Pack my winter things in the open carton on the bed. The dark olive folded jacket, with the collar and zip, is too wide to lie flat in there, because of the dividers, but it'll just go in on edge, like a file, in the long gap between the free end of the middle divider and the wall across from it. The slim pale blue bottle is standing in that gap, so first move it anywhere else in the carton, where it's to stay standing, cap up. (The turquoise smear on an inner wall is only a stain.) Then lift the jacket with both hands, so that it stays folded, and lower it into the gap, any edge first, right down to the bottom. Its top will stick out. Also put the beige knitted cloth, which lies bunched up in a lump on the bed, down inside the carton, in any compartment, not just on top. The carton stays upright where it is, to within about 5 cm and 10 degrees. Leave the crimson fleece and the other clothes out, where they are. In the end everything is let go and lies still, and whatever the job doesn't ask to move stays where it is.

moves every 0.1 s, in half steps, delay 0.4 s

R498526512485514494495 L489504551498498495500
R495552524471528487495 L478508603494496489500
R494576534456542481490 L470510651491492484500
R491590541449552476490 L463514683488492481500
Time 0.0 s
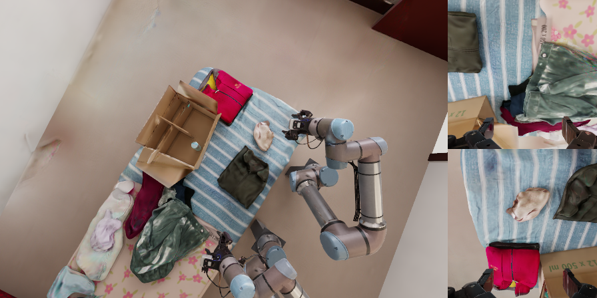C585 R577770305459588525446498416088 L486769168460588526442498418088

R489598545443556474489 L461516699487490478495
R489602545442558472490 L460518707488490476495
R489604547442560472488 L458518711488490476494
R489604547440560471489 L459518714488490476490
R489604547440560471488 L459518715488490476500
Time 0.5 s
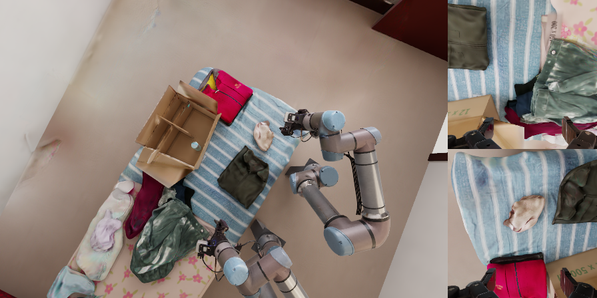C585 R577779309469594514431488429078 L482770187466591522445499417088

R489604547440560473489 L459518715488490476500
R489604545440560473489 L459518715488490476500
R489604545440560473490 L459520715488490476500
R490602543440560473489 L459522715486490475500
R490600543440560473490 L458526713486490475500
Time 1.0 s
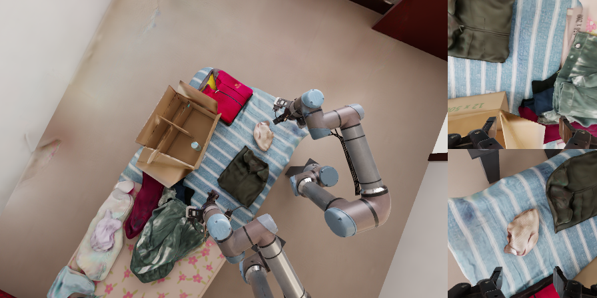C585 R575793315483598493412482456067 L476772215476596515449500414080

R490596537440560473488 L458540706486490475500
R492594533440560473489 L458556700486488475500
R491600529449550476492 L460578677490492481500
R492606527460540481493 L462598655492494486500
R492618516475526488500 L466620624497496492500
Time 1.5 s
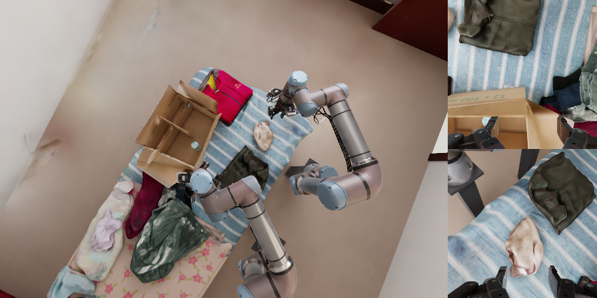C585 R573809322490594466401487490054 L470774248487599507454501411077

R493626506486514492500 L468636601
R496634494493508497500 L468646584
R497638486 L470654574
R499606485 L478620552
R498572489 L485586533
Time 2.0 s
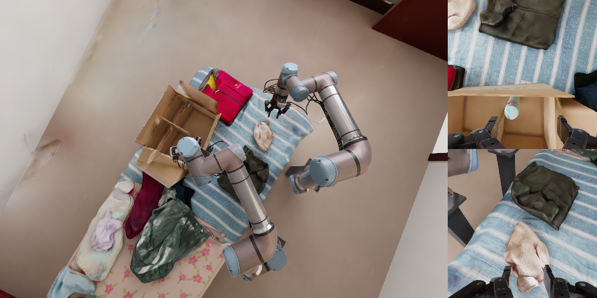C585 R572824326490584447401498516044 L464786273496600502457500410077

R499542491 L493550519
R500522496 L496528509
R499512497 L498514506
R499506497 L499508502
L499504502
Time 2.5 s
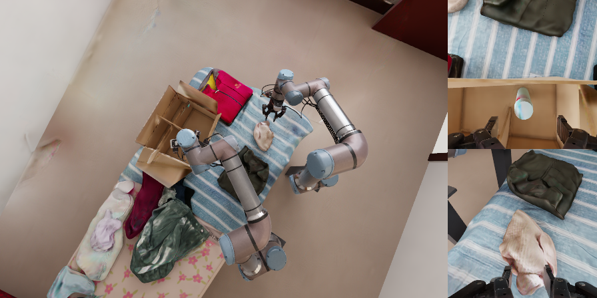C585 R572841325489583445402500519044 L460805283497600502458501409077

L502502501
hold
hold
hold
hold
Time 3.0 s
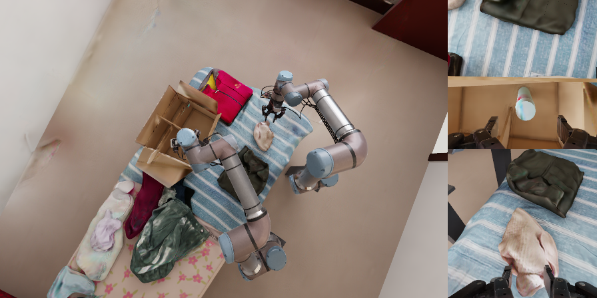C585 R571843324489583445402500519044 L459807284497600502458500409077

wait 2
R499528491500506500500 L497524501
R496558481500510500500 L495548502
R492580469500510500500 L492572505
R490590458500508500500 L491590507
R492580459 L491600507
R492568460 L489608506
R494548472 L492596505
R496530481 L492586503
R497518490 L496562500
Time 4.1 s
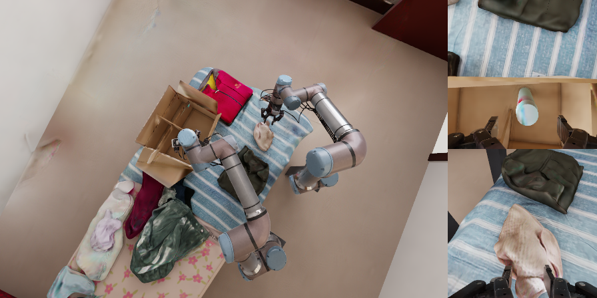C585 R570852320487583446403500523044 L459816285497600502458501409077

R498510495 L496542500
R499506497500500500460 L498524499500500500460
R501504498500500500460 L498514499500500500460
R501502498500500500460 L498508499500500500460
L498506499
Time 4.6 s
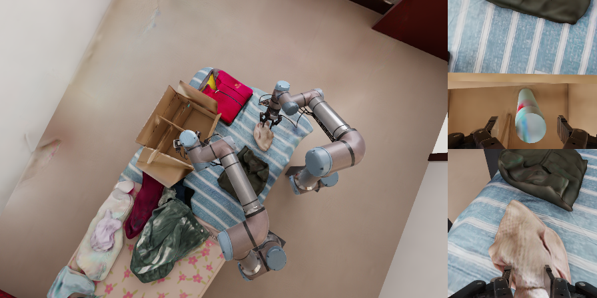C585 R570858317487583446403500523044 L458827285497600502458501409077

R500500500500500500470 L498504499500500500460
R500500500500500500484 L498504499500500500460
R500498500500500500492 L498502499498500499460
R500498500500500500492 L498502499498500499460
R500500500500500500492 L501502498498500499460
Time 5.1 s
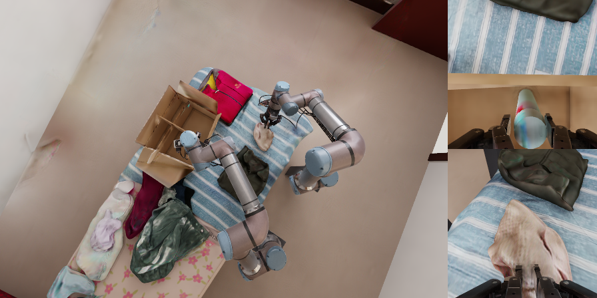C585 R570858317487583446403500523009 L458829285497600502458501409041

hold
hold
hold
hold
hold
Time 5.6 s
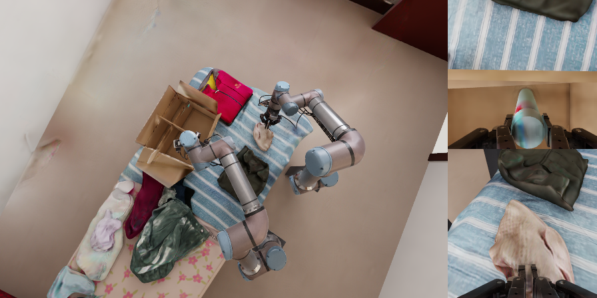C585 R570858317487583446403500523009 L458829286497600502458501409040

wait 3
R500482500503500499492 L495486496
R499464502505500498492 L490470492
R500436500511496498492 L460468481
R499414502516494498492 L430468471
R498386499525488497492 L405476474
R495364496529482496492 L386486480
R493348495536478496492 L377492492
R494338493538476495492 L371496502
R488334493540474496492 L386504506
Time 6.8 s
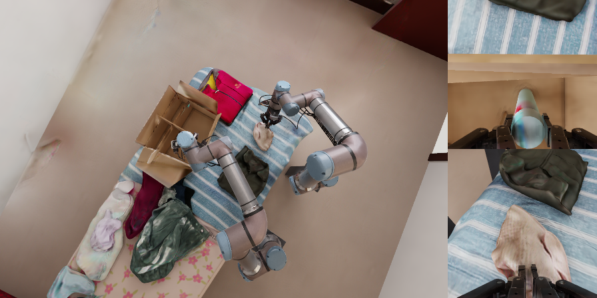C585 R570852316488585448402500522009 L454827283497600502458500409040

R482332495540474496492 L403512508
R472332496540474496492 L433520507
R460334498540474496492 L460526504
R449344500538468502492 L478520502
R442354501535462505492 L491514501
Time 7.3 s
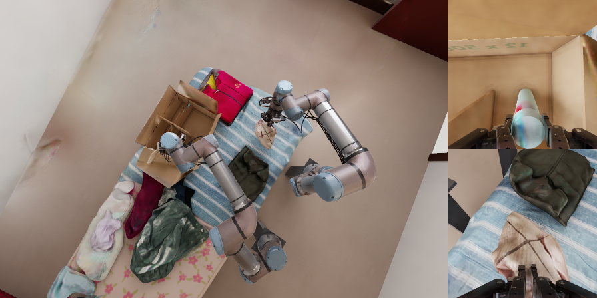C585 R569830316495593463401499511009 L436826282497600502458500409040

R433366502532456510492 L495506502501500503522
R428374505531450514492 L497502501499500502521
R419380505530448516492 L500502500500500500522
R412382507530446516492 L501502498500500500522
R403384508530444516492 L503460499500500500515
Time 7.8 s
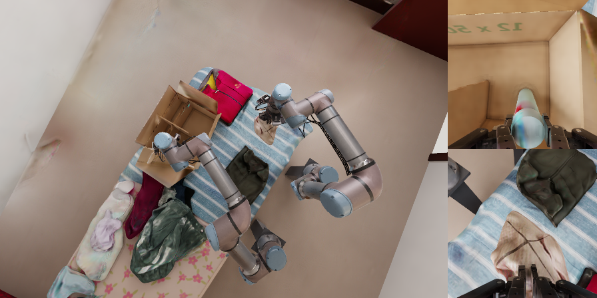C585 R561805316500599483400499493009 L429829283497600502458500409040

R396386510530444516492 L503420497
R391390510530444516492 L504384478500494500500
R387390510530444516492 L507362460501488503500
R384392512530444516492 L510372407500472504493
R384394512530444516492 L514384362503456510493
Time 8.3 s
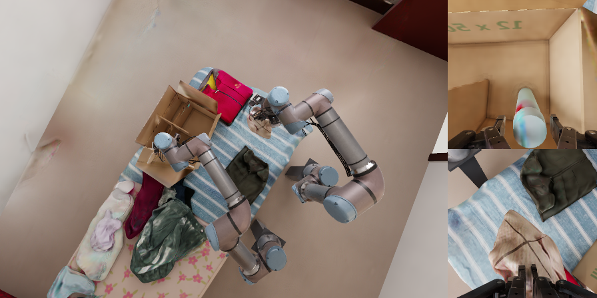C585 R550789316495600497405494468009 L429829283497600502458500409061

R384400512530444516492 L521404322502442511487
R384406512530444516492 L526422298502434511487
R384414512528444515492 L544436288502424511489
R382422511528444515492 L562450286503416510489
R374428512524446516492 L589466299505398504492
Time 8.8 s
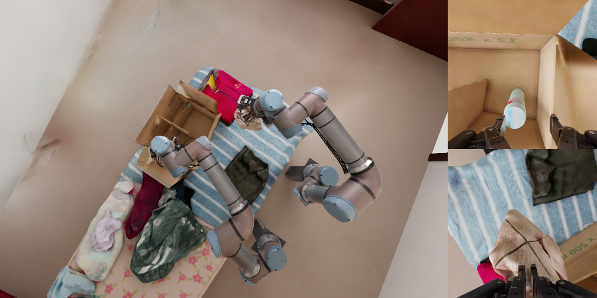C585 R533773318486599509419494441009 L430812274495600501467500406058

R365434513518448515492 L610478311506382500492
R354446513513450516492 L635492327508370495494
R347456514509452516492 L652500337509362493494
R341470514509452516492 L665508347510356491494
R338482515507452515492 L673514354508354490495
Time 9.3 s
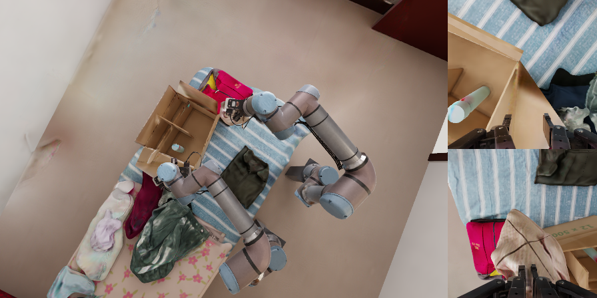C585 R516761320474595517440498420009 L438804243490600499508500400043

R338496515506450517492 L679522361509354488494
R338508515506448517492 L682530366509354488494
R352526517506456513492 L686540372515358482500
R366540515503462508492 L687548379522362476500
R385558516503472503492 L691560386530364473500
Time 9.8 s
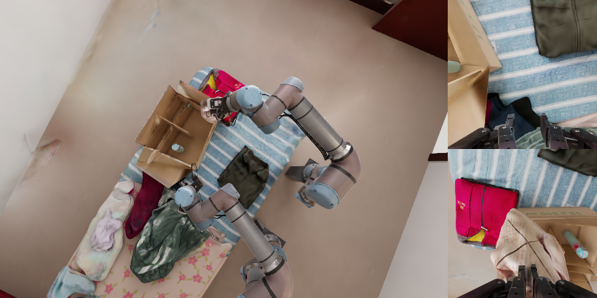C585 R491755322461591513465499406009 L463804217496600498577502436035

R400570515501478498492 L692568394534366468500
R411582515501482496492 L692576400536368467500
R417588516500484496492 L691580402539368466500
R437568513500488496492 L679586416539370466500
R458546510501492498492 L667592427539370466500
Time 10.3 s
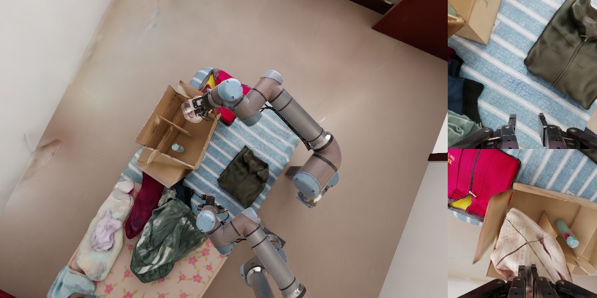C585 R472759324455589507483499401009 L488810200504600507600496497031

R474526505 L635606455529402475500
R489514502 L608618479520432482500
R493506502 L574630509512462490500
R496502500 L546636530507480494500
L527604530503492497500
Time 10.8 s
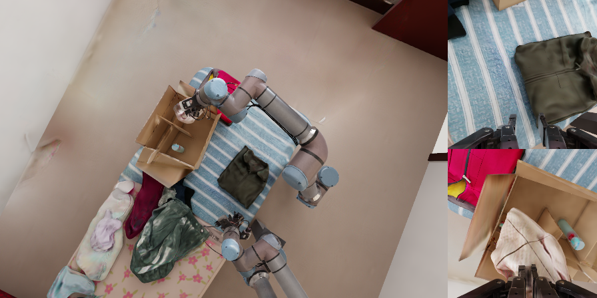C585 R461770326457590504491500400009 L516823186507595531577475558031

L515572523
L508540514
L504518506
L501508503
hold
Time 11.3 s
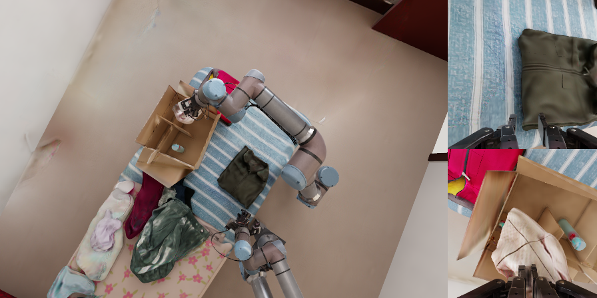C585 R460771326457590504492500400009 L527842187506592539561466572031

hold
hold
hold
hold
hold
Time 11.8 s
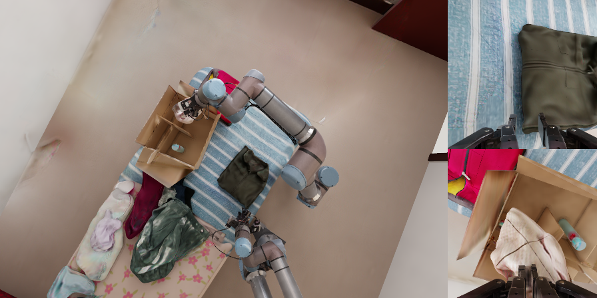C585 R460771326457590504492500400009 L528845188506592539560466572031

hold
hold
hold
hold
hold
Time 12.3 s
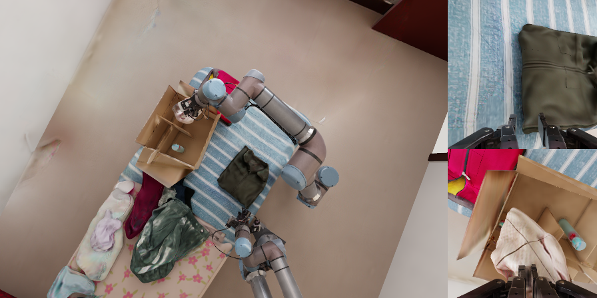C585 R460771326457590504492500400009 L528845188506592539560466572031

hold
hold
hold
hold
hold
hold
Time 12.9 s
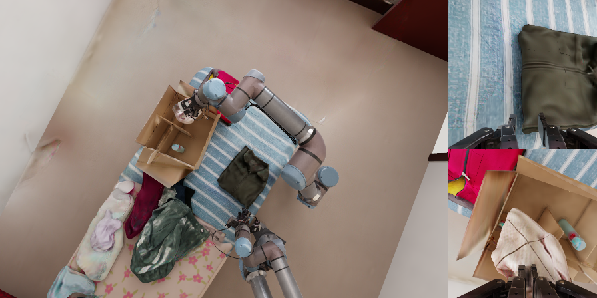C585 R460771326457590504492500400009 L527845188506592539560466572031

hold
hold
hold
hold
hold
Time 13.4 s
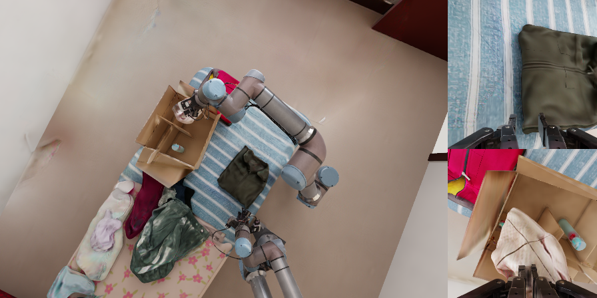C585 R460771326457590504492500400009 L527845188506592539560466572031

hold
hold
hold
hold
hold
hold
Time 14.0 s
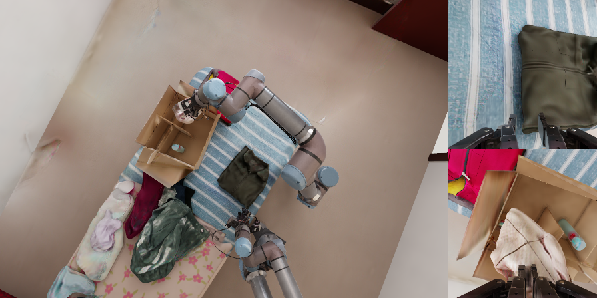C585 R460771326457590504492500400009 L527845188506592539560466572031

hold
hold
hold
hold
hold
hold
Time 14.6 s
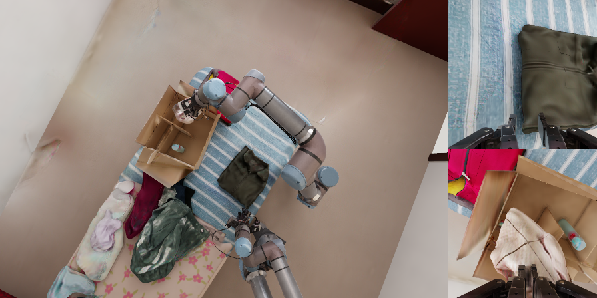C585 R460771326457590504492500400009 L527845188506592539560466572031

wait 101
R495536502500496500492
R490574505500490500492
R487608506500488500492
R485632507500486500492
R489648506500490500492
R490658505500492500492
R494664504
R497664501
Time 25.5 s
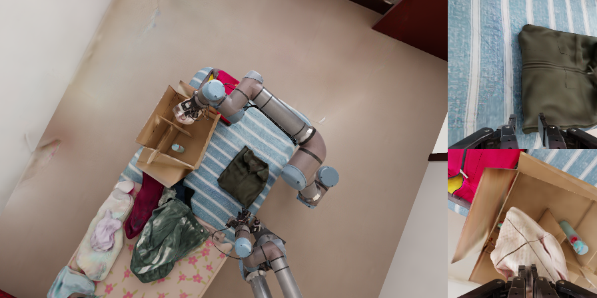C585 R459778326456590502495500400009 L527845188506592539560466572031

R497666501
R500666500
R497660501
R497654501
R495628502
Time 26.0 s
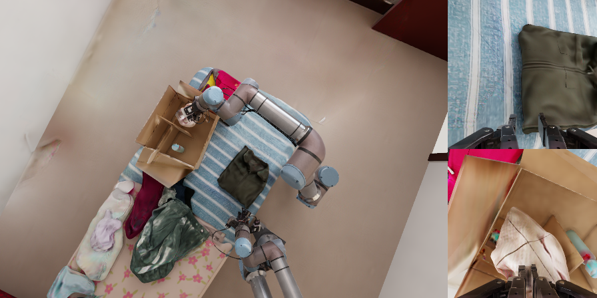C585 R457801327456590501499500400009 L527845188506592539560466572031

R493604502
R489582502
R487568501
R489548500
R492532499
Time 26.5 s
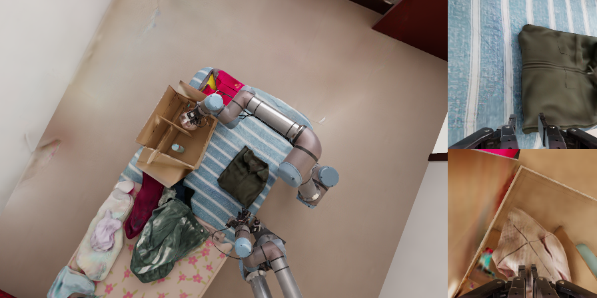C585 R457823327456590501499500400009 L527845188506592539560466572031

R496520499498500499520
R498512499498500499520
R499508497498500499520
R499504497500500500520
R500500500500500500511
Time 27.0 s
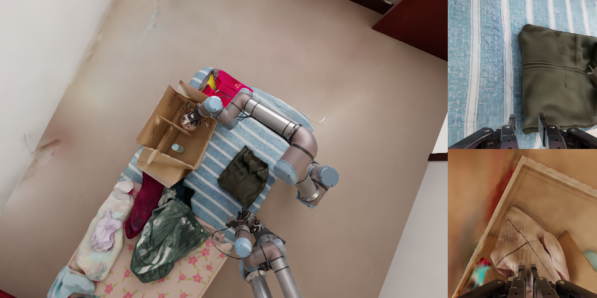C585 R455832328456590501499500400009 L527845188506592539560466572031

hold
hold
hold
hold
hold
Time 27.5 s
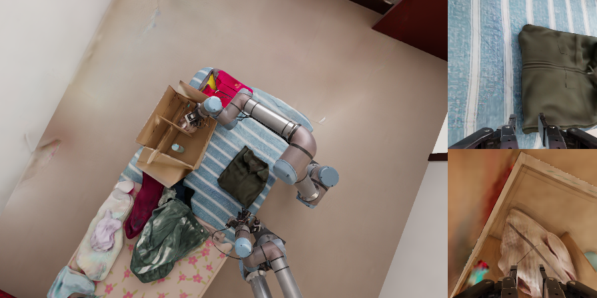C585 R455834328456590500499500400029 L527845188506592539560466572031

hold
hold
hold
hold
hold
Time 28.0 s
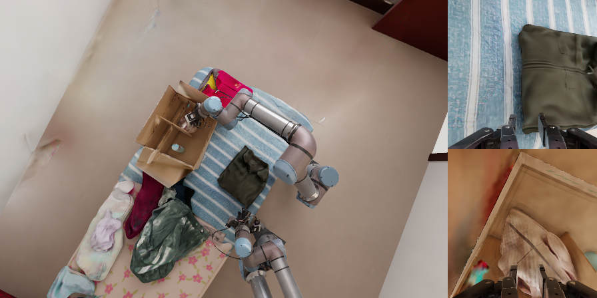C585 R455834328457590500499500400029 L527845188506592539560466572031

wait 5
R503468499
R505436498
R508392495499494497500
R511358494500488494500
R520332486500478489500
R529314479501468485500
R558318456505448481500
R585326434507430477500
R617354406509412476500
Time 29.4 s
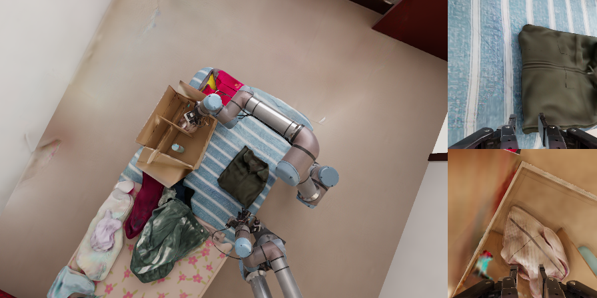C585 R456823327458591499501500400029 L527845188506592539560466572031

R640378384511402476500
R648410359512392475500
R647434340514388475500
R630470323516380480500
R613496310516376487500
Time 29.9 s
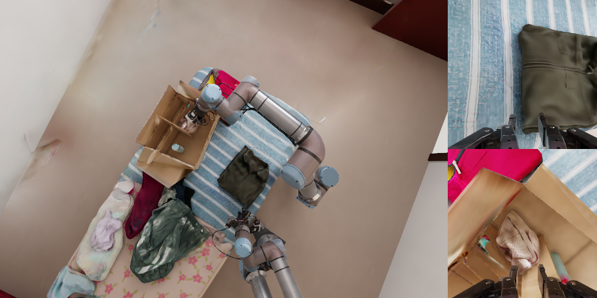C585 R466797320469595491529501404029 L527845188506592539560466572031

R587526300515372493500
R568550293515372499500
R550568290515374501500
R540578288514376503500
R532586287514378503500
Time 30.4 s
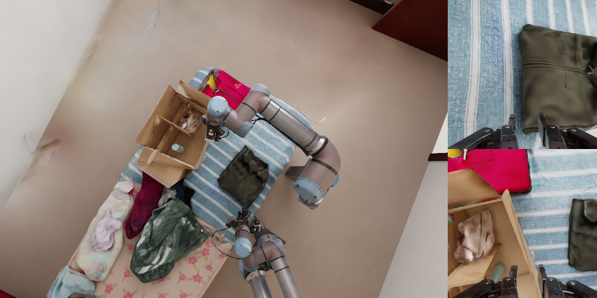C585 R486788297487598486578501437029 L527845188506592539560466572031

R530588287514380503500
R527596290516378504500
R527602294516374504500
R524612314514384503500
R522620335512396502500
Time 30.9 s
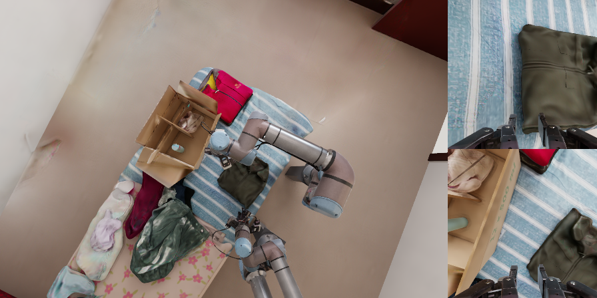C585 R494799262496599488600504505029 L527845188506592539560466572031

R519628366507416503500
R516636391504432501500
R513646415502444501500
R511652431501452498500
R511656444501454498500
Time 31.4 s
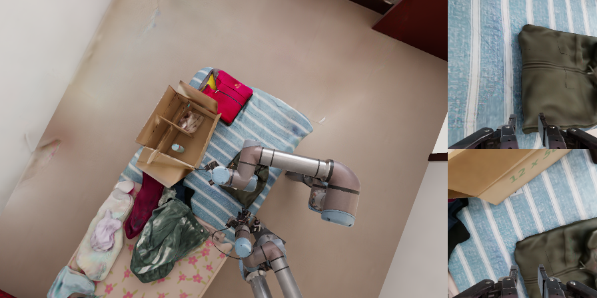C585 R497813236499600494583504556029 L527845188506592539560466572031

R510658450501456498500
R508622462500468500500
R506584474500478500500
R504550484500488500500
R504528491500494500500
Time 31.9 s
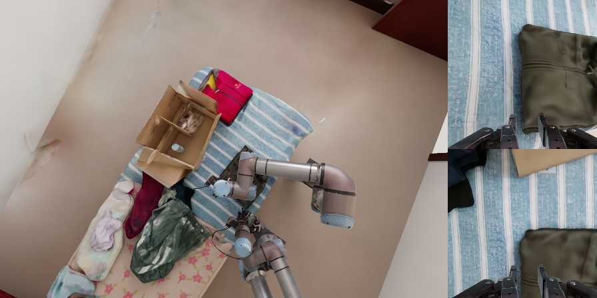C585 R499834224501600495562504578029 L527845188506592539560466572031

R502516494
R501510496
R501506496
hold
hold
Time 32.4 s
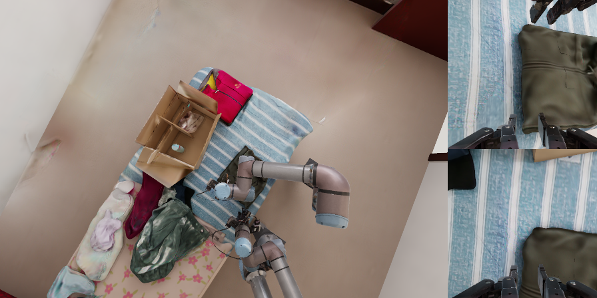C585 R500846220501600495553504585029 L527845188506592539560466572031

hold
hold
hold
R499530502 L506528513
R499562504 L510558523500496500500
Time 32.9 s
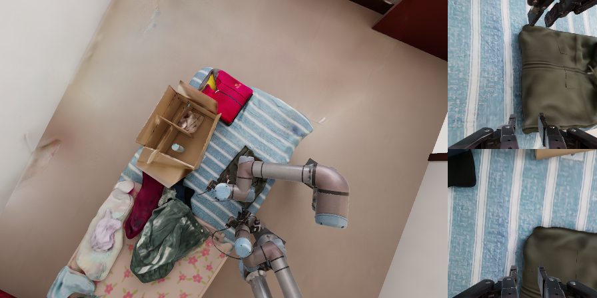C585 R500847219501600495552504585029 L527845188506592539560466572031

R497592503 L517586534
R497612503 L519604539
R499604504 L517594534
R499588502 L515580529
R499560502 L510554519
R499538502 L506534513
R499520502500502500471 L502518505500498500469
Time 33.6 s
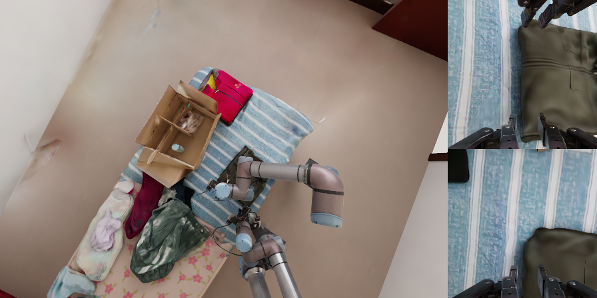C585 R500858220501600495552503585029 L529855192505592539559466573031

R499510502500502500471 L501510503500498500469
R501506503500502500471 L500504500500498500469
R501504503
R502504501498500499484 L500502500500500500484
R504504501501500498490 L500500500500500500490
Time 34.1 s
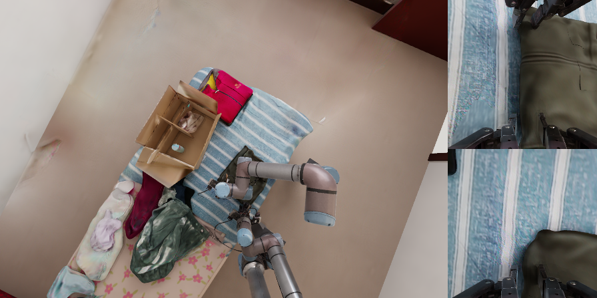C585 R499865220501600495553504585029 L530862195505592539559466573031

R502504501501500498490 L500500500500500500490
R502504501501500498490 L500500500500500500490
R501504503
R501502503
hold
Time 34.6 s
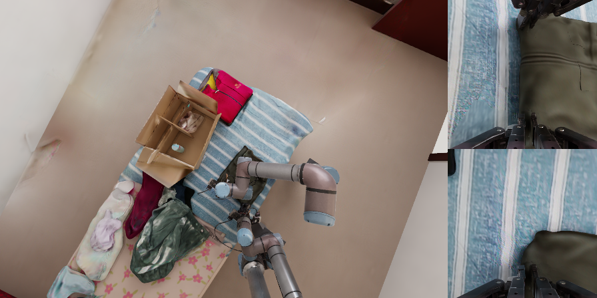C585 R499865220501600495553504585010 L530862195505592539559466573010

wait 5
R502484501497500503490 L500482500497500503490
R499466502492500505490 L500464500493500506490
R500432511485504511490 L497432507487504512490
R498402521480506518490 L494406515480506518490
R498372533476512525490 L491378522474510524490
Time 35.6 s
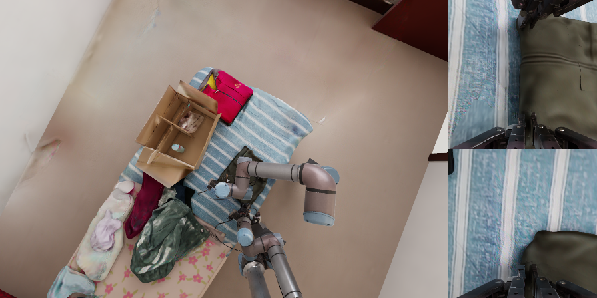C585 R499865220501600495553503585010 L530862195505592539559466573010

R498352544472514528490 L489356530470514529490
R498338551469518531490 L487340534469518531490
R498330555466518532490 L486330537466518532490
R498328555468520533491 L484328537468520533490
R498328557470520534491 L482328536468522535490
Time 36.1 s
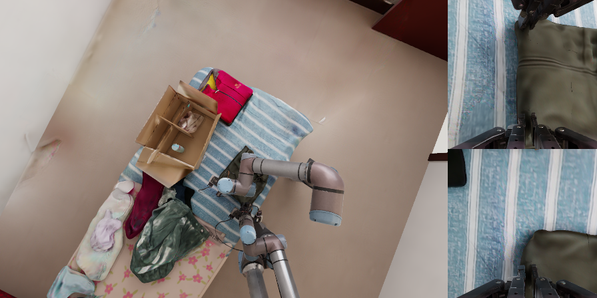C585 R499853222494599486555515582010 L530850197498595530563478574009

R500334556474526535491 L479338533471526536490
R502340556475530538491 L476350529472532539490
R504346557477536538492 L473358526476536540490
R504348557478538541492 L469362527475538542490
R506350558478540541492 L467360526477540543491
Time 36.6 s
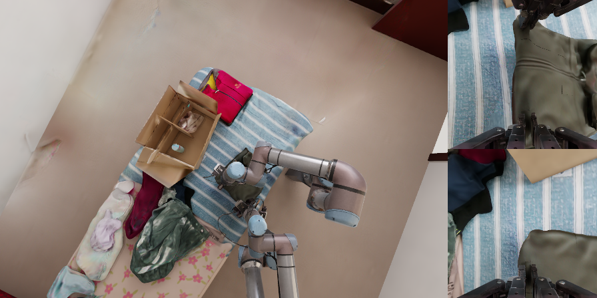C585 R499831230478594473559535573009 L527828202485598516571500570009

R506350558480540542491 L464358527477540543491
R507350560479540539491 L463356531477540543491
R509350561479540539492 L461354534478540541491
R508352563479540539492 L462352539476540540491
R509352566479540539492 L462350543476540540491
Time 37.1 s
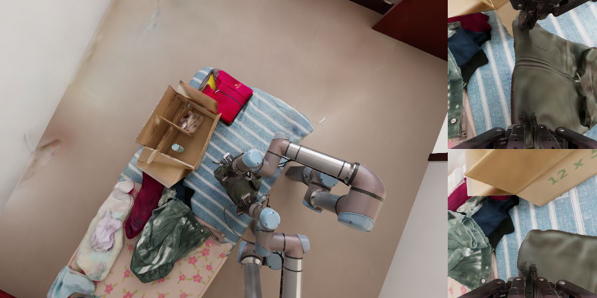C585 R500806239452582468562557555009 L522804206465593507581527553009

R509344572483540539492 L459344551481542540491
R509334578488542536492 L456338558486542537491
R510324587492544531491 L455332566492544533491
R510318592498544529492 L453328574495544530491
R510312598498544527492 L452324582498544529491
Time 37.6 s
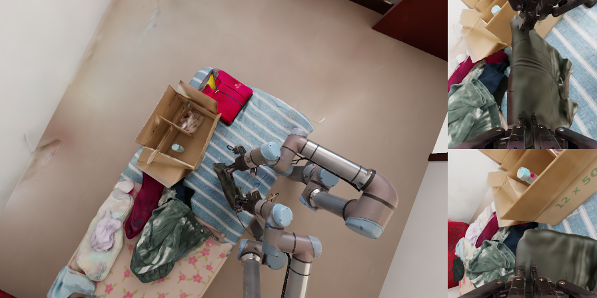C585 R500787247433569472559572536009 L517785211448585505581548533009

R511312600501544526492 L449322588498544527491
R512312603501544526492 L447322593499544525491
R512314603501546526492 L446322597499544525491
R507318605501548526492 L437324602500546528491
R500322607501550526492 L429326608500548528491
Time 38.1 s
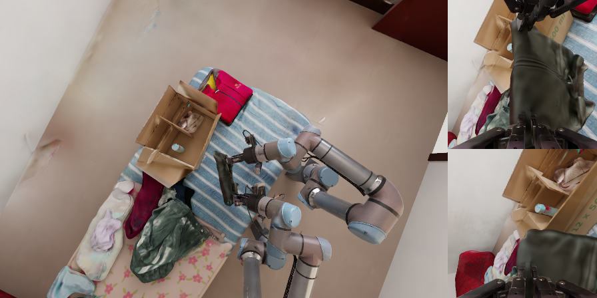C585 R501762260418556486553582520009 L510760221436576515577563512009

R484334609502546524492 L416338614501544526491
R468348612502542524492 L406350616502542524491
R443372615503536520492 L392376621503536520491
R424394616504530517492 L378398623504532517491
R403420615503528514492 L363424623503528514491
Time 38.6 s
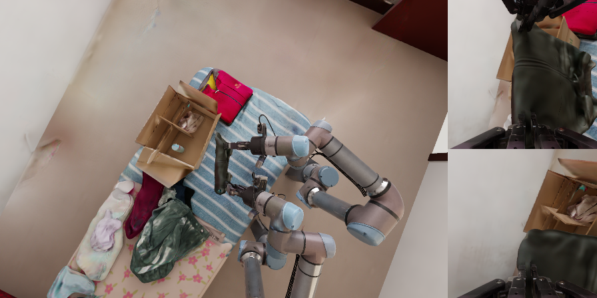C585 R502735276411545507546589508009 L502734236432567530569572494009

R388440614504526512492 L350444625503526514491
R390462604504522512492 L357464612504522512491
R394476592503518510492 L365478603503518510491
R404492577503512508492 L384494584503512508491
R416502564502508505492 L402504572503508503491
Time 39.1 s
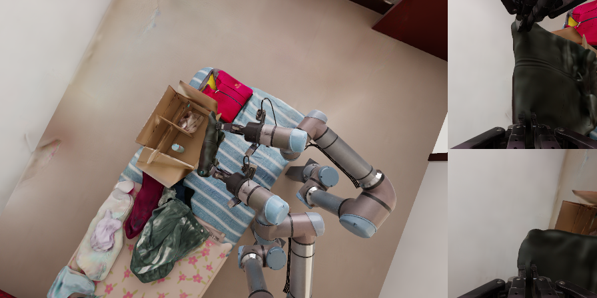C585 R493717294410537524538593501009 L485716254433560543559579483009

R421512556 L414514562
R428520550 L424522554
R446516535 L445518539
R464512523 L462512526
R479504511 L479506516
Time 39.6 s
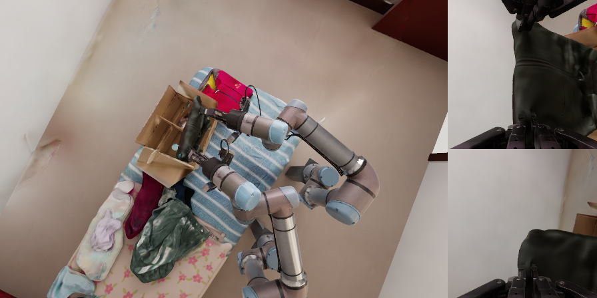C585 R478715308411533533534594499009 L466714269434556550554582479009

R490500505 L488502508
R496496500 L494498504
R498496499 L497498503
R498496499
R501496498
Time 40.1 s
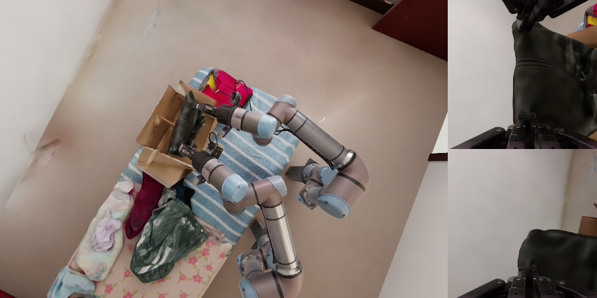C585 R470718313411532533534594499009 L458717274434556550554582478009

hold
hold
hold
hold
hold
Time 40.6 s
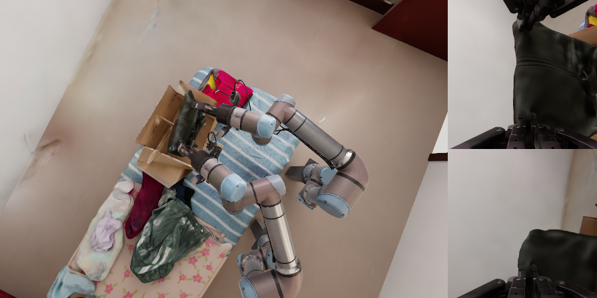C585 R470717313411532534533594499009 L458716275434556551554582479009

hold
hold
hold
hold
hold
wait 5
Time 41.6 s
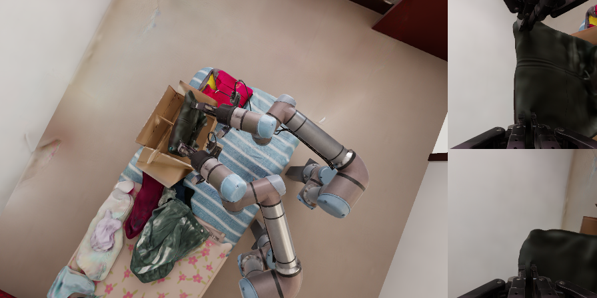C585 R470717313411532534533594499009 L458716275434556551554582479009

R497530503 L500530500
R496558505503498499492 L499560502503500499491
R496586505 L499592504
R495608507503500497492 L498612506
R496626505 L499630504501500496491
R496640505501500496492 L499642504
R497648503500500496492 L497648501
R496652500 L498652499498500495491
R496654500498500493492 L497654497498500493491
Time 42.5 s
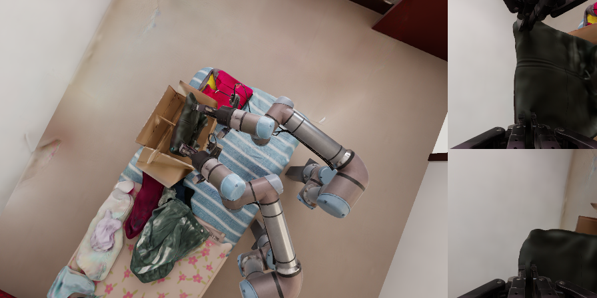C585 R470727313411532534534594501009 L458727275435556551554582480009

R494656498498500493492 L497656497498500493490
R494656498498500489492 L495658496497500486490
R493656497496500481492 L493660495496500481490
R489656494496500477492 L489660494496502477490
R488654493497502475492 L488662491495502473490
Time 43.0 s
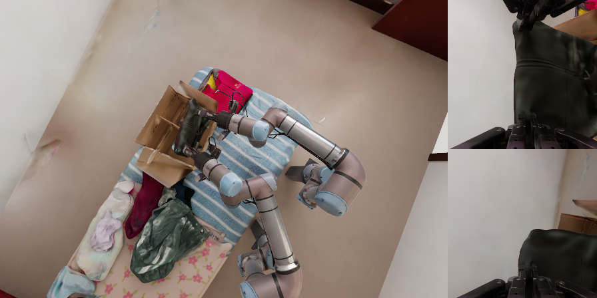C585 R470747314412534534536593500009 L457747275436557551555581480009

R484640492495502473492 L486650491496502471490
R485628490496502471492 L485638490494502470491
R481616488497502469492 L481626488495502468490
R479606488496502466492 L480618486494502466491
R477590487498502471492 L480602486497502469491
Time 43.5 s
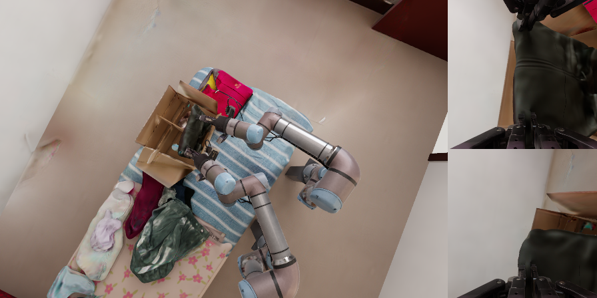C585 R469770313415542533544590499009 L456770275442564551563575478009

R477576487498502476492 L480590486497502473490
R481560488502502484492 L483574487501502481491
R483548489502500488492 L483562487502500488491
R486534492503500493492 L489546489501500492491
R491522495 L492530493
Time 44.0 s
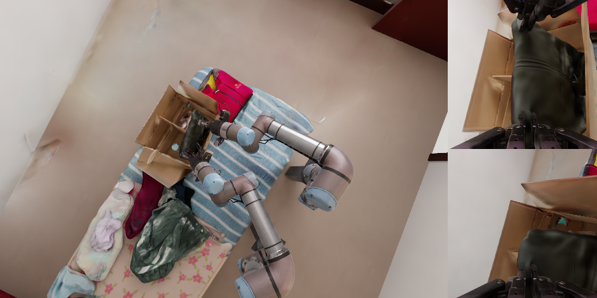C585 R466787311424555533558582497009 L453788273453573550574563476009

R493512497 L495520496
R496506500 L499512497
R496504500 L499508497
R497502501 L501508498
L501506498
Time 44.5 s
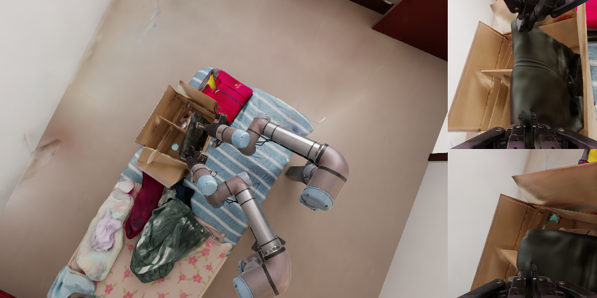C585 R464793309427560534563578497009 L451796272458576550577559476009

L500506500
L500506500
L500506500
L500506500
L500504500
L500504500
L500504500
L500504500
L500504500
L500504500
R497502501500500500518 L500504500500500500517
R497502501500500500518 L500504500500500500517
R497502501500500500518 L500504500500500500517
R497502501500500500518 L501502498500500500517
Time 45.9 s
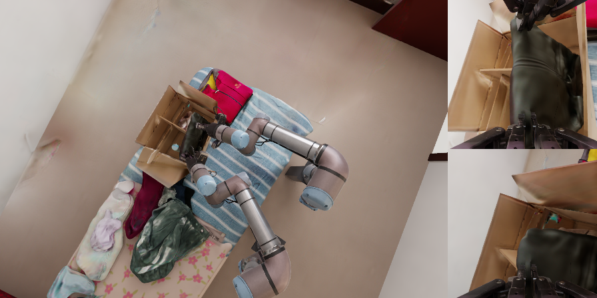C585 R464794309427560534563578498009 L451797272459576550578558476009

R500502504500500500509 L499504497500500500507
R500502504 L499502497
R501502503
hold
hold
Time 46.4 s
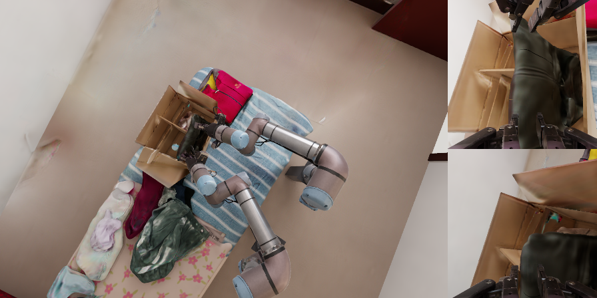C585 R463794309427560534563578498027 L451797272459576550578558476026

hold
hold
hold
R513486494 L507480492
R527472487 L515464482
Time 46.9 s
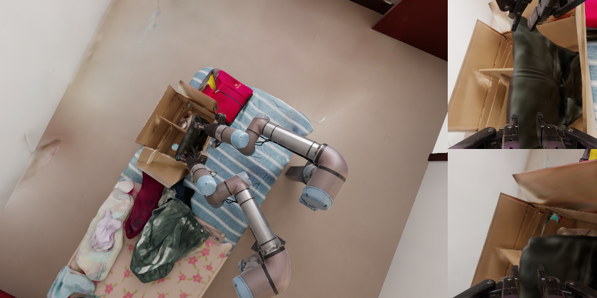C585 R463794309427560534563578498027 L451797271459576550578558476026

R545446478500500500506 L525436469500500500506
R560424472500500500506 L535412460500500500506
R576404465500500500516 L543390448500500500516
R586390460500500500516 L548374441500500500516
R594380456500500500521 L552360436500500500521
R597374453500500500520 L555352433500500500520
R576404463500500500511 L543386448500500500511
R553434473500500500510 L531420465500500500510
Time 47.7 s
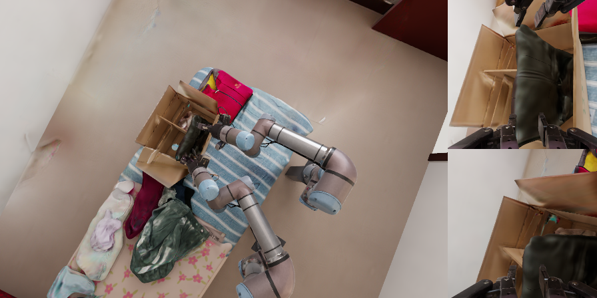C585 R470786306427560534563578498033 L455788267459576550578558476032

R532462484 L519454479
R516480491 L510474491
R508488495 L506486496
R503494497 L503492499
L502494501
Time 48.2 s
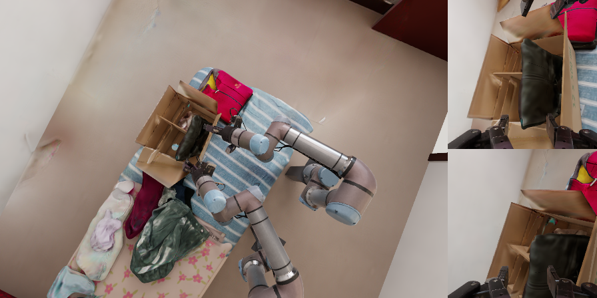C585 R482771301427560534563578498053 L462770258459576550578558476053

hold
R497502501
R497502501
R497502501
R497502501
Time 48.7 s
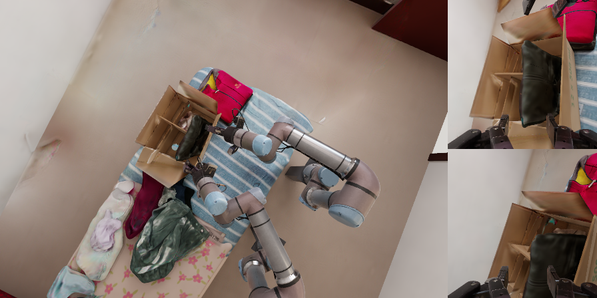C585 R484768300427560534563578498053 L463768257459576550578558476052

R497502501
hold
hold
hold
hold
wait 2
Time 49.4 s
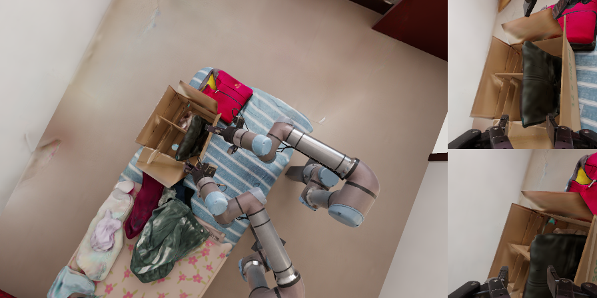C585 R484769300427560534563578498053 L463767258459576550578558476052

hold
hold
hold
hold
hold
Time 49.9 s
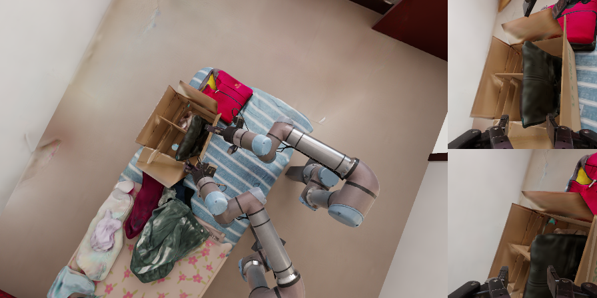C585 R484769300427560534563578498053 L463767258459576550578558476052

hold
hold
hold
hold
hold
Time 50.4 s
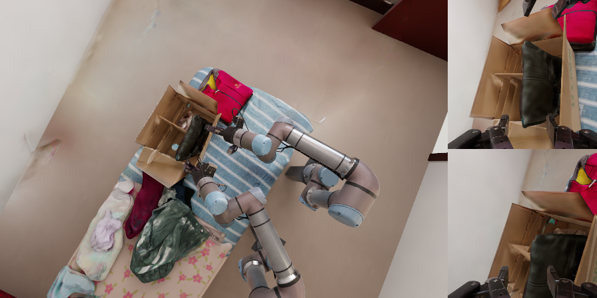C585 R484769300427560534563578498053 L463768258459576550578558476052

done
